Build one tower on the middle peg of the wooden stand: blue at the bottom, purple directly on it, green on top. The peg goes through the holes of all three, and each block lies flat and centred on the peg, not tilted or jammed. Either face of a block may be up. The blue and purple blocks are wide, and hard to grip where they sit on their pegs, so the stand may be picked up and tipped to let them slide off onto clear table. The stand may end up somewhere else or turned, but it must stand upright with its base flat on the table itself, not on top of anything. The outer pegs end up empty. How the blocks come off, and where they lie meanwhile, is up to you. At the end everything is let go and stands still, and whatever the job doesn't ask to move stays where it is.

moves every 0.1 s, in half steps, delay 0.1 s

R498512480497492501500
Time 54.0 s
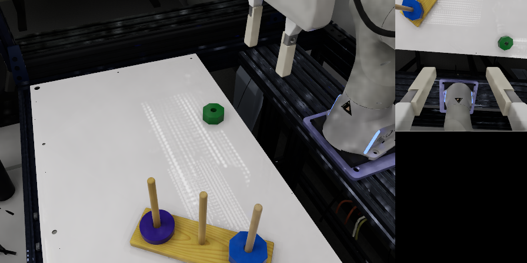C546 R530587376500600500457499590080e642516422

R494524462496484505500
R491536444496480507500
R491538444496478507500
R491536444494476506500
R491536444494478506500
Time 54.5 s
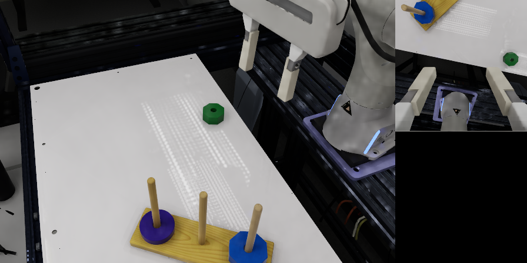C546 R528594365495600497443500582080e639515423

R492536442494478506500
R492534442494478506500
R491536444494476506500
R491538444494476506500
R492544447491476508500
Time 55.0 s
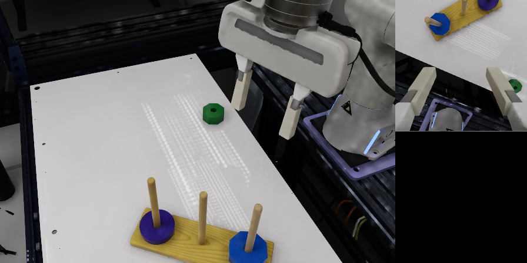C546 R526602352491599491428500569080e632512423

R491546451489476509500
R494552460485476508500
R496554463485474508500
R495560471482474509500
R496562475480474510500
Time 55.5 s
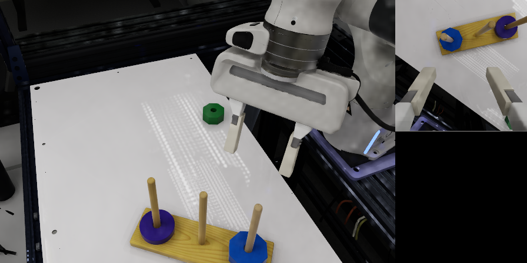C546 R524616340487596477413500549080e620508422

R497566484478476510500
R497566489476476509500
R499566491477476507500
R499566496475476506500
R497558495477478505500
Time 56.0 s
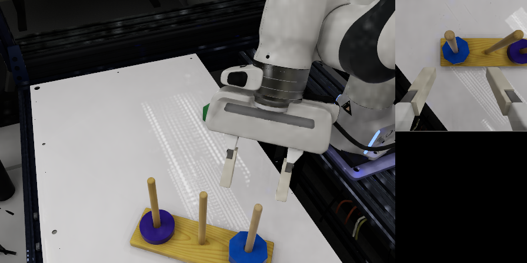C546 R524631337487590458405500530080e602506423

R499554497477480505500e363542564
R502556501480482504500e367556572
R503544503489488503500e405546553
R504536501492490499500e426544545
R501524498491492501500
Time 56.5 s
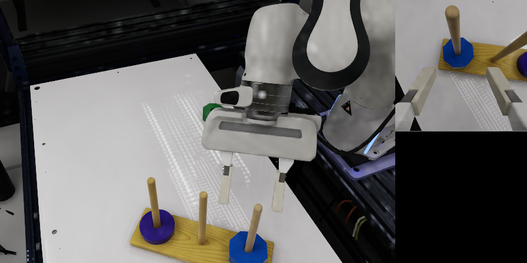C546 R524642336491582444401500517080e576514435

R499520497491494501500
R500518500493494502500e462532525
R501514498496494501500
R499512497496496501500
R499514496494494500500
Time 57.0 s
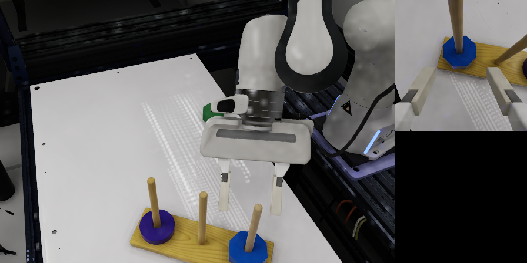C546 R524647336494578438401500510080e566523443

R500514500494494500500
R498508499
hold
hold
hold
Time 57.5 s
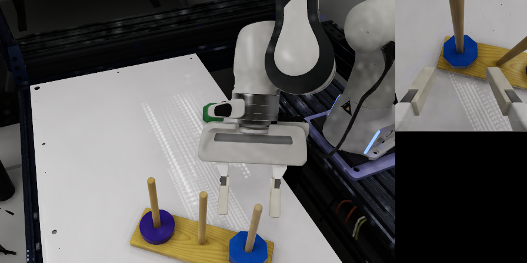C546 R524649336496576436400501507080e561528446

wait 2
R502524482
R501548465
R502542469
R496530469
R491520463
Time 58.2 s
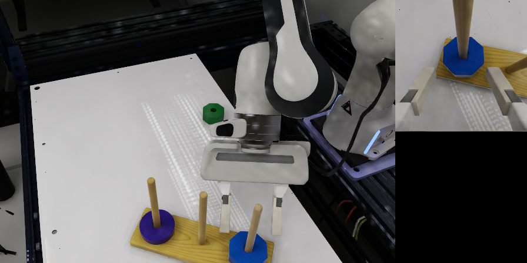C546 R525656330496577436400501507080e549537444

R496530448
R495532446
R495516471
R496506492
R501502504500502500469
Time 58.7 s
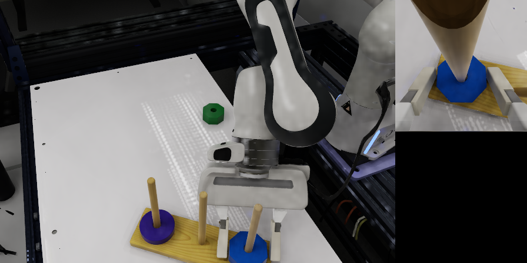C546 R523661320496577436400500507080e538545437

R501500503500502500469
R503500499500500500480
R503500499500500500480
R503500499500500500479
R502472501
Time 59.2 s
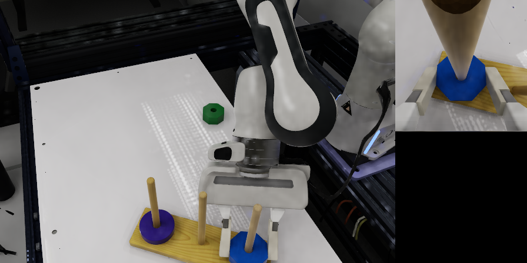C546 R523661321495577436400500508071e538546437

R501442503
R503404505
R506388508
R508382509
R508384509
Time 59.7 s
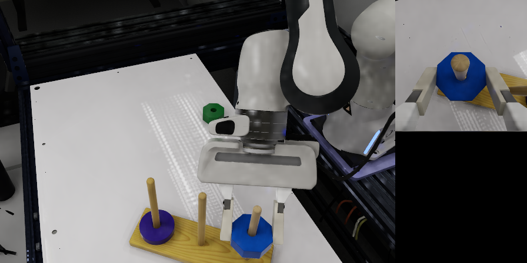C546 R523642321494577436400499508071e558525435

R506386508
R506382508e664460514
R494404513501502498490e623480518
R479426518503506499490e587490510
R460470518503506499490
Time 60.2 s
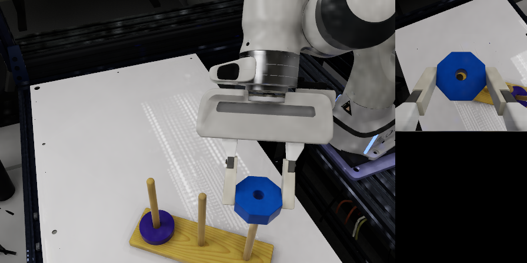C546 R522616322494576436400500509071e592510434

R449504515500504500490
R444518515500504500490
R450510511
R464506507500502500490
R480504502
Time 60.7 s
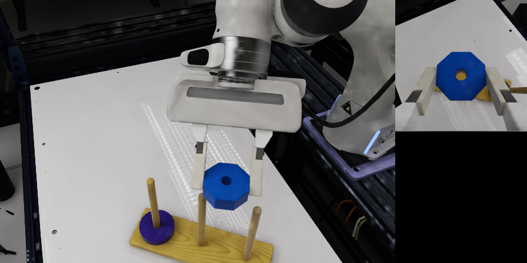C546 R510615326491576436401500514071e592509431

R485504501
R484504503501502498490
R479504506
R484504503
R487504502
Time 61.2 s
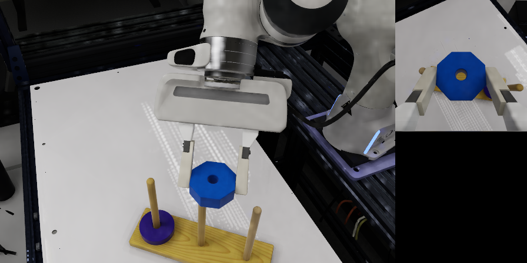C546 R505616328490577437401500515071e590508429

R487504502500502500490
R485502501
R489504501
R493502502
hold
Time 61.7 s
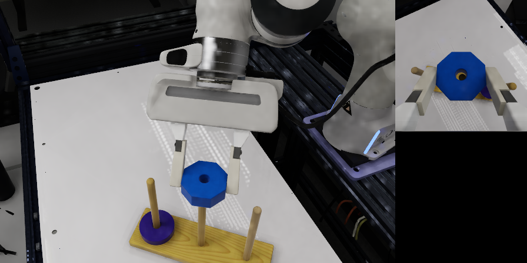C546 R502617328490577437401500516071e588508427

hold
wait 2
R497510497
R495520496
R495534496
R497538497
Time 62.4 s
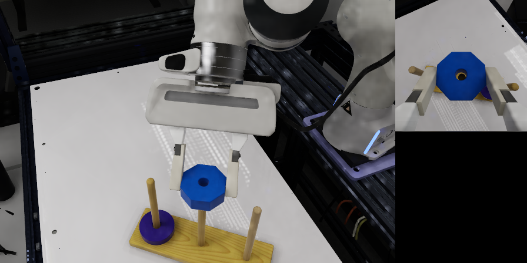C546 R502620328490577437401501516071e586508425

R498552499
R496562499
R497568497
R495566496
R495568496e411542525
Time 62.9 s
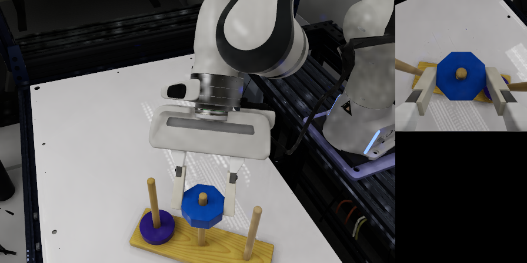C546 R502634328490577437401500516071e574511421

R497568497e397562550
R498570499
R496568499
R497568497
R497570495
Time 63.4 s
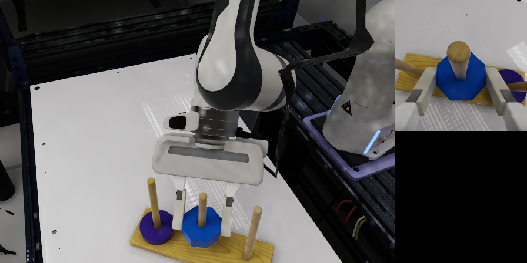C546 R501651328490577437401501516071e553526429

R496554499
R496536499
R499512497499500502514
R501504498499500502511e494514506
R501500498500500500508
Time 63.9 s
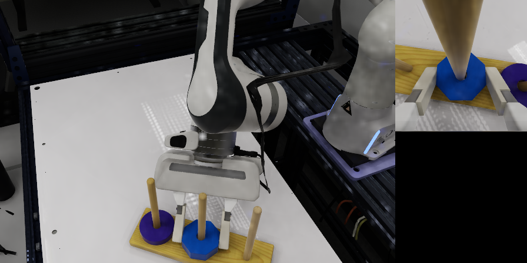C546 R501661327490577437401500516075e541541436

R504500501
hold
hold
R504472514
R505442529
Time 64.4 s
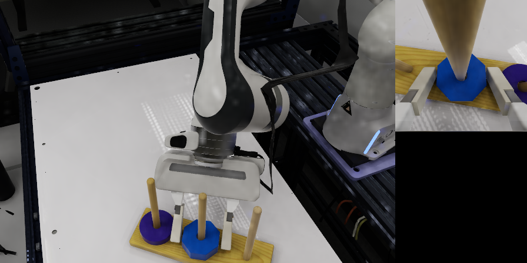C546 R501661327490577437401500516079e544538435

R513416557
R519416570
R516454547e595428479
R508486515e534476488
R503504492
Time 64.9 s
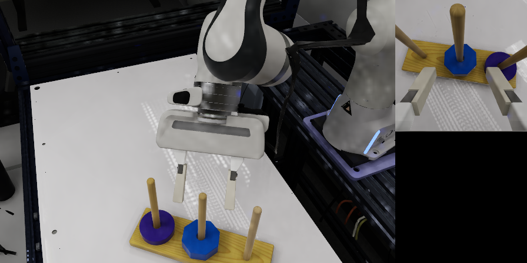C546 R503645339490577437401500516079e566517431

R501504498
R499502504
hold
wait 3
R485506506503492499500
R468512513507484498500
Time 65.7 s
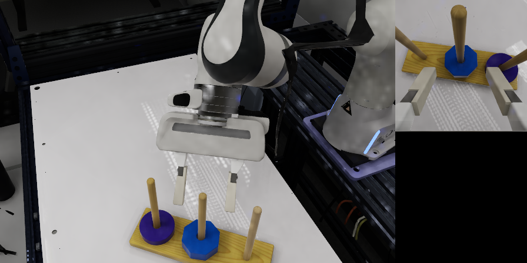C546 R503646338490577437401500515079e565517430

R446516518513474498500
R440518516515470501500
R437522519515470499500
R435524525513470500500
R434522522513470500500
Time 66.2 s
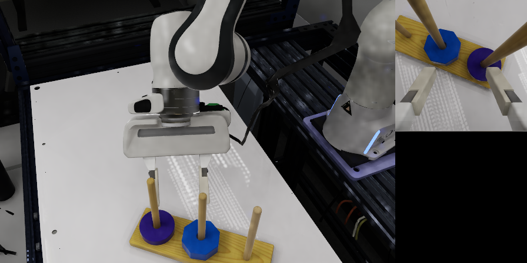C546 R489650343505583445400499491079e560517419

R435518518513470500500
R450526504512474502500
R460530487510480501500
R489534465506490502500
R504528457e473524493
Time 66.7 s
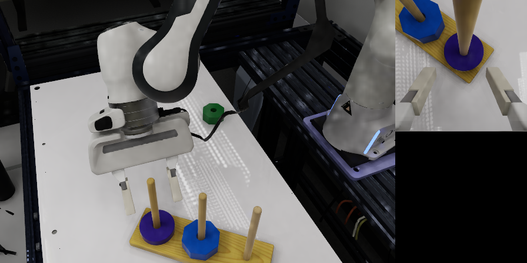C546 R477658345516588455405501468079e548526418

R512520458e482516496
R511518460
R505508472
R501502485
R496498499499500502470
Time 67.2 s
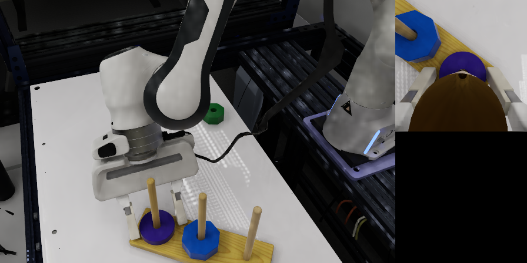C546 R480663336516588455405501468079e544530416

R496498501500500500470
R499496497500500500479
R499496497500500500479
R499496497499500502479
R498468499
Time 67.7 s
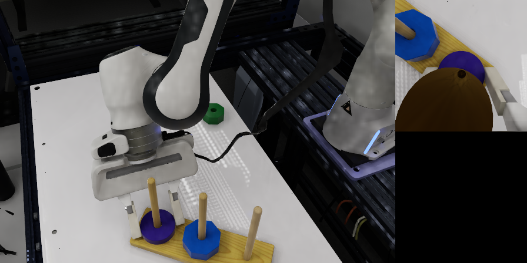C546 R480663336516588455405501468071e545529416

R500442500
R503404503501508498490
R505388504501514498490
R507384504500522500490e587438497
R507386504500530500490e594442489
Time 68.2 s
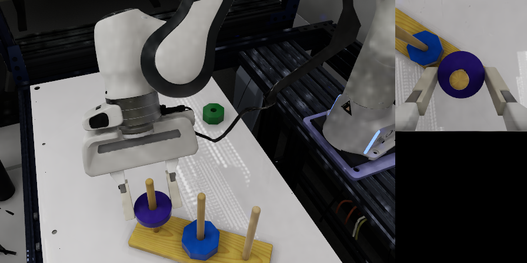C546 R479643336512588455403500475071e557519413

R506390506500532500490
R507388504498530499490
R518412496500528500490
R532442492500528500490
R549482485500526500490
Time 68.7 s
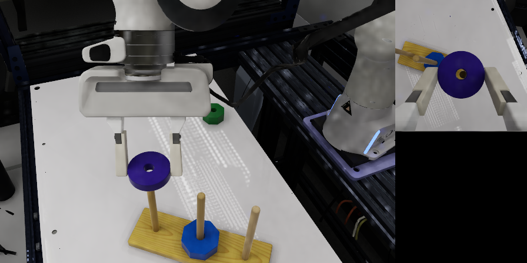C546 R481617336499588453400500503071e584508399

R559500480499522502490
R558510479497520501490e593520423
R545508485497518501490e576520447
R535504490500514500490
R521500492500508500490
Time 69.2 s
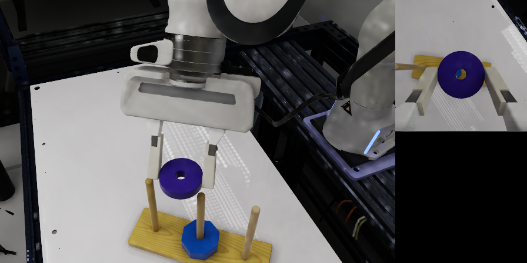C546 R494617331490588454402500522071e608510377

R516500497499508502490
R516500497497508501490
R521504494500508500490
R517502493500506500490
R512500496499506502490
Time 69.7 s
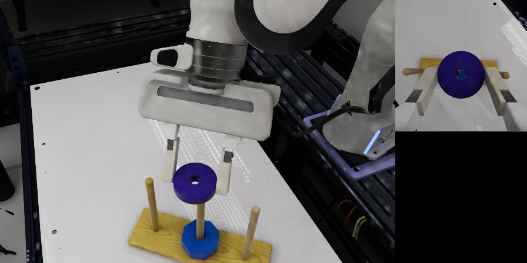C546 R499617330487588455404500528071e616512374

R512500496499506502490
R514500496500506500490
R513500494
R507500498
hold
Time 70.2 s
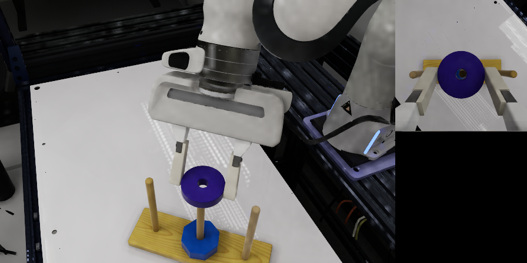C546 R502618329485589456405500532071e620514373

hold
hold
R497510501
R493522502
R492536499
R492538497
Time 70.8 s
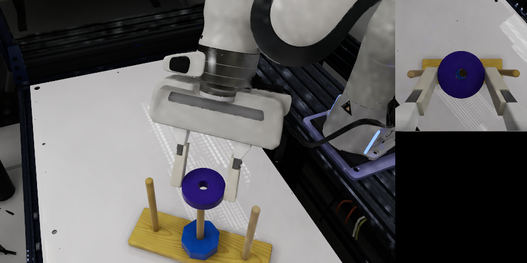C546 R502621329485588456405500532071e617513373

R497550497
R499564497
R496572499
R492568497
R493564496e423498510
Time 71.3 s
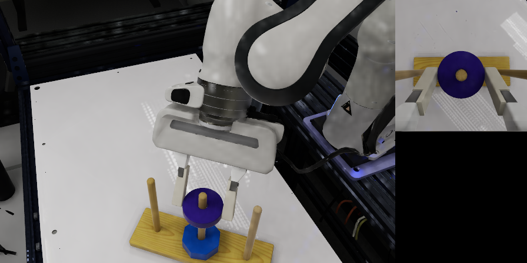C546 R502636329486589456405501532071e604511376

R494564494e459520457
R497570495
R498572493
R496550492
R494530494
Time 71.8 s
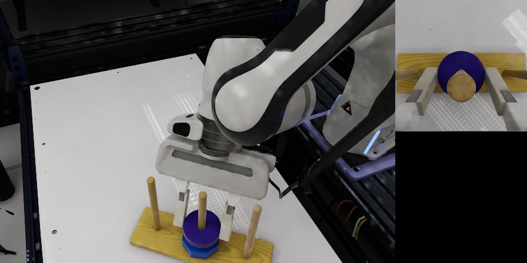C546 R501653329486589456405500532071e595516365

R495510496497502501514
R497504497499502502511
R497500497499500502508
hold
hold
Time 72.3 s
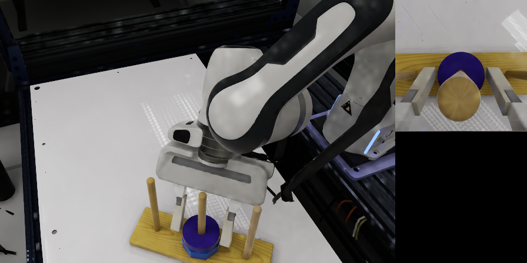C546 R501656328485588456406500533079e594518362

hold
R504470512
R510442527
R516420546
R519450538e449444679
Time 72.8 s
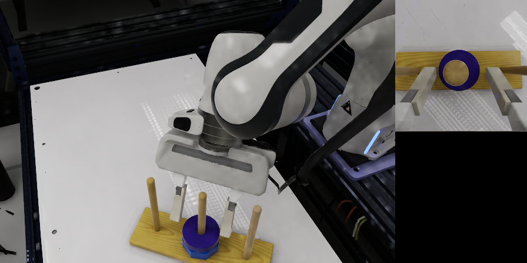C546 R501648332484588456406499533079e593514373

R522452547e420474766
R513468530
R506466515e477500627
R498470499496500505500e494502570
R504498501
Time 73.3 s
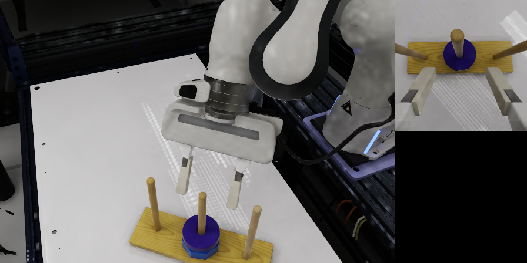C546 R504640339484588455406500533079e583507411

R501504496
R499500496
hold
hold
hold
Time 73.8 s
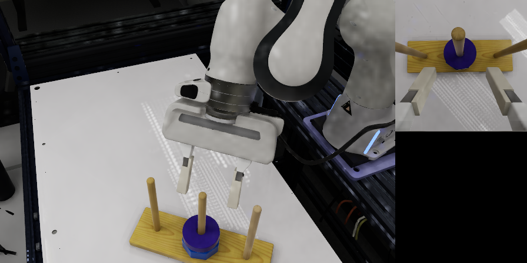C546 R504640339484589456406500533079e583507411

hold
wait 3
R504504527505496497500
R506508552512492496500
R507512574515490492500
R508512572516490495500
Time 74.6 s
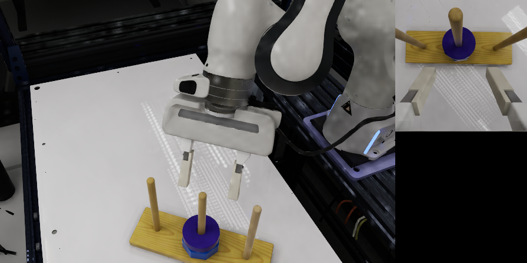C546 R505641346488591460404500529079e585506413

R509512568516490495500
R511512569516490495500
R508510570516490495500
R510510571518490496500
R510512571521492494500
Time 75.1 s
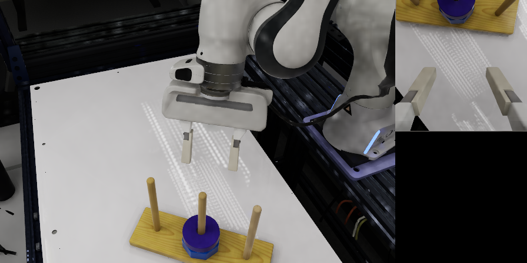C546 R506644364494596472402500520079e590506416

R510512571523494495500
R508512572527494496500
R509512575528494497500
R509512575531494496500
R507512574534496494500
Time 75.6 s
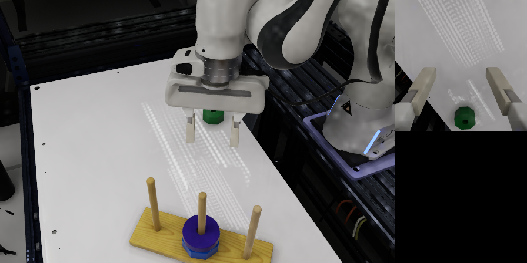C546 R508647382499600493401500513079e593505416

R505512573537498496500
R505512573539498496500
R506512576539498496500
R506510576539498496500
R503510568537498497500
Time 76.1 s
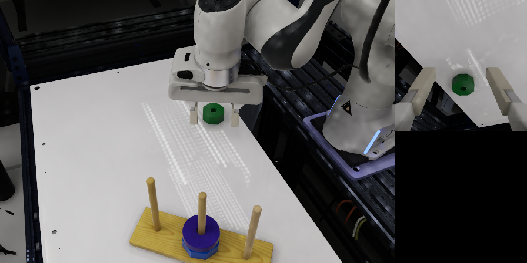C546 R510649399503598521400501510079e592505412

R504510558532498498500
R501508547525500500500
R501504528515500501500
R501502523511500499500
R502502526513500498500
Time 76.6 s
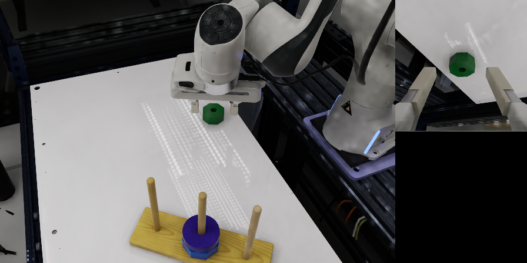C546 R511651412503590544400500508079e587506407

R501504528515500499500
R501504522513500500500
R502504520511500499500
R500502519509500499500
R500504519509500499500
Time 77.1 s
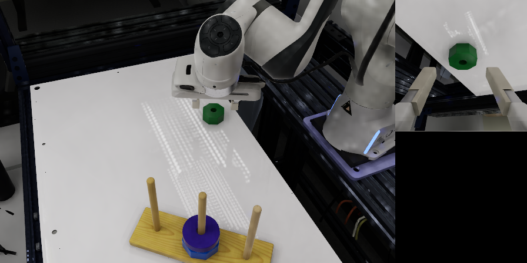C546 R512652416504586551400500507079e585506405

R500502519510500501500
R502502513508500501500
R502502507
hold
hold
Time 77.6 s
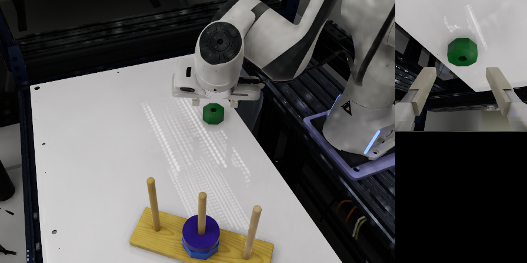C546 R512652419504583555400500507079e584507404

hold
hold
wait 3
R497520508
R495540515
R496556520
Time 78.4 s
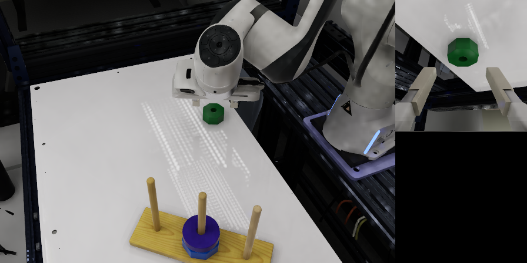C546 R512653420504583556400500507079e583507403

R497552520
R499538515
R498530512
R497516508
R498508506
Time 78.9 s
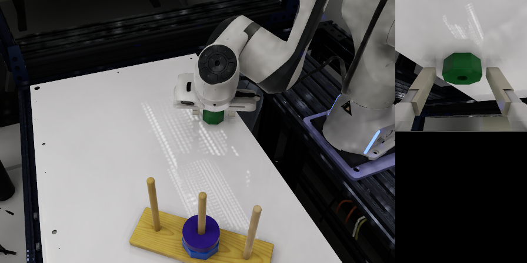C546 R512665424505582556400501507079e571511395

R499500502497498501460
R500498500497498501460
R502498501500500500472
R500498500500500500480
R500498500500500500480
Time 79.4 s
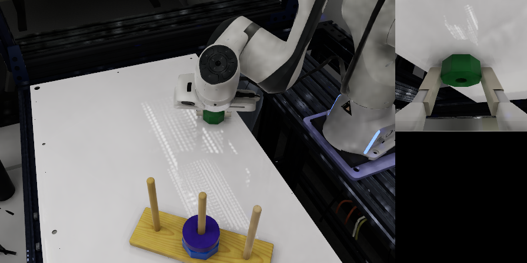C546 R512666425504583556400500507058e571512395

R501500498500500500480
R501468498
R499434496
R498412461498502499490
R498418430498504499490
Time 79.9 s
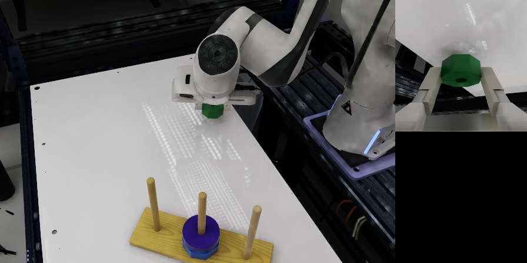C546 R511657423504583556400500507058e577509399

R494432403501506498490
R490434402503506499490
R491434406501506498490
R493434407501506498490
R491436406501506498490
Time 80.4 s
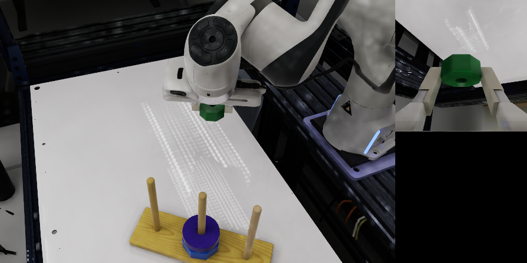C546 R509639399506583555401500511058e588506403

R490436404502506501490
R492436405502506501490
R492436405501506498490
R490444415501506498490
R489454425501506498490
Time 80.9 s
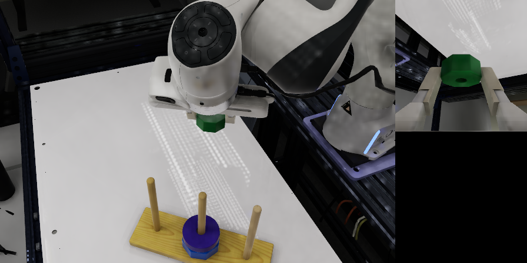C546 R507622374508583555401500516058e588506398

R493470432
R492476434503504499490
R493486432502506501490
R492492430
R492498430501504498490
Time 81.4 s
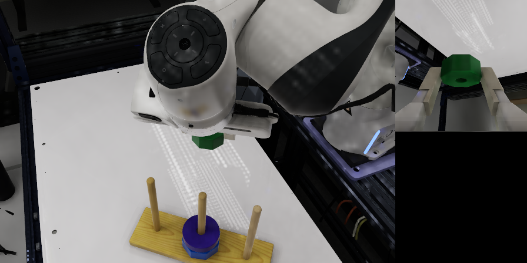C546 R505615358510583555402500519058e585508389

R493502432
R492506436500504500490e468522462
R492506447e472518472
R492502461
R494500479
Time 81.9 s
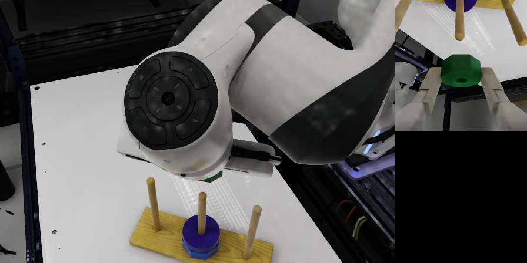C546 R503616340512583554402500522058e579513378

R499502478503502499490
R498502480
R496502475
R498504480
R498502487500502500490
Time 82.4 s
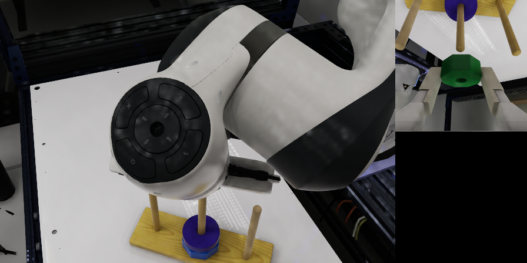C546 R503617334512583555402500522058e577516374

R498500487
R499502485
R497502484
R497502491
hold
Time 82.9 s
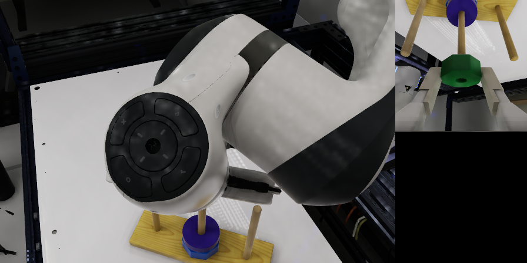C546 R502617331513583555403500523058e576517372

hold
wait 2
R501510498
R499518497
R499532497
R498538499
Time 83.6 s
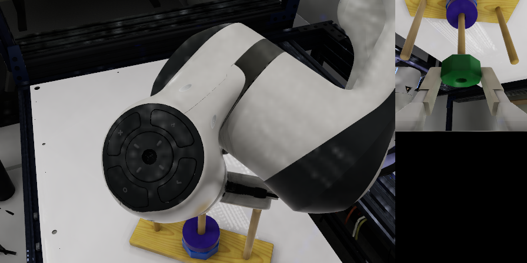C546 R502619331513583555403500523058e575518371

R500548500
R499556497
R499560497
R499560497
R499558497
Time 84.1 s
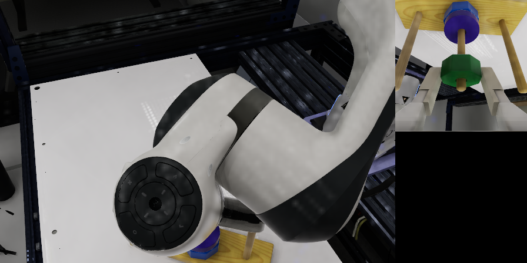C546 R502633331513582555403500523058e572521367

R499558497
R499556497
R499554497
R501540498
R501530498
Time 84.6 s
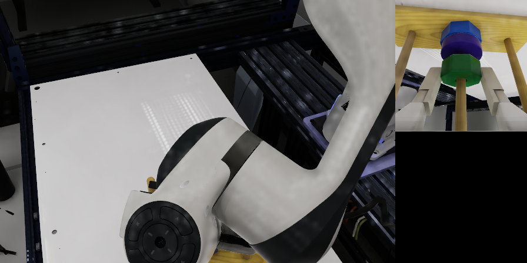C546 R502646330513582555403500523058e569526363

R500512500498502499523
R500504500498502499523
R498500499500500500517
hold
hold
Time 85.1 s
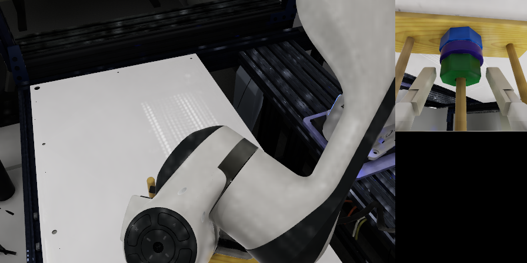C546 R502650330514583554403500524079e568527362

hold
hold
R497476489
R495450477
R491426457
R490422446
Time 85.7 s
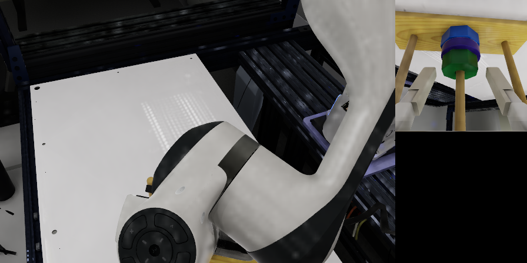C546 R501643327513583555403500524079e569527361

R487430437
R486434434
R492464461
R497488489
R501508504
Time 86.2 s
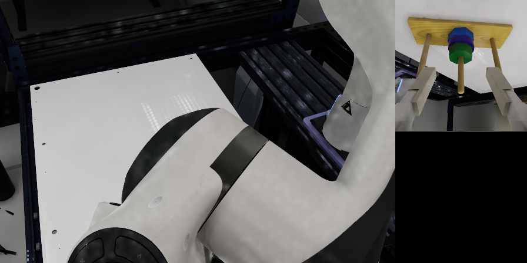C546 R498627314513583555403500524079e568530358

hold
hold
hold
hold
hold
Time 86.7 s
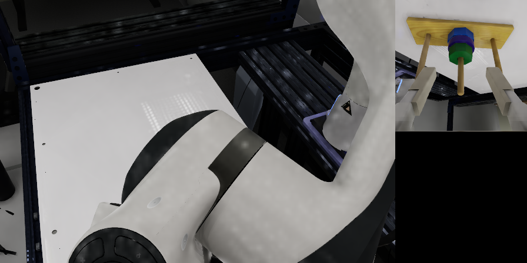C546 R498629314513583555403500524079e568530358

hold
hold
hold
hold
hold
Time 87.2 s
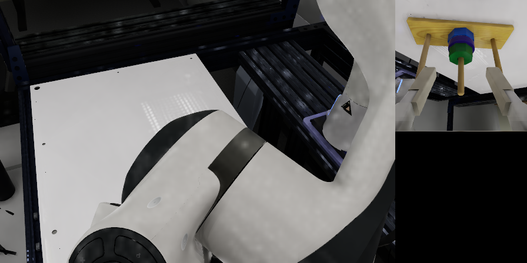C546 R498629314513583555403500524079e568530358

hold
hold
hold
hold
hold
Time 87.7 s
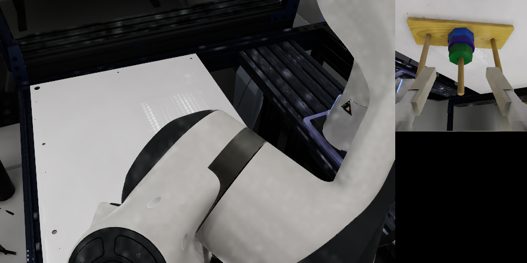C546 R498628314513583555403500524079e568530358

done
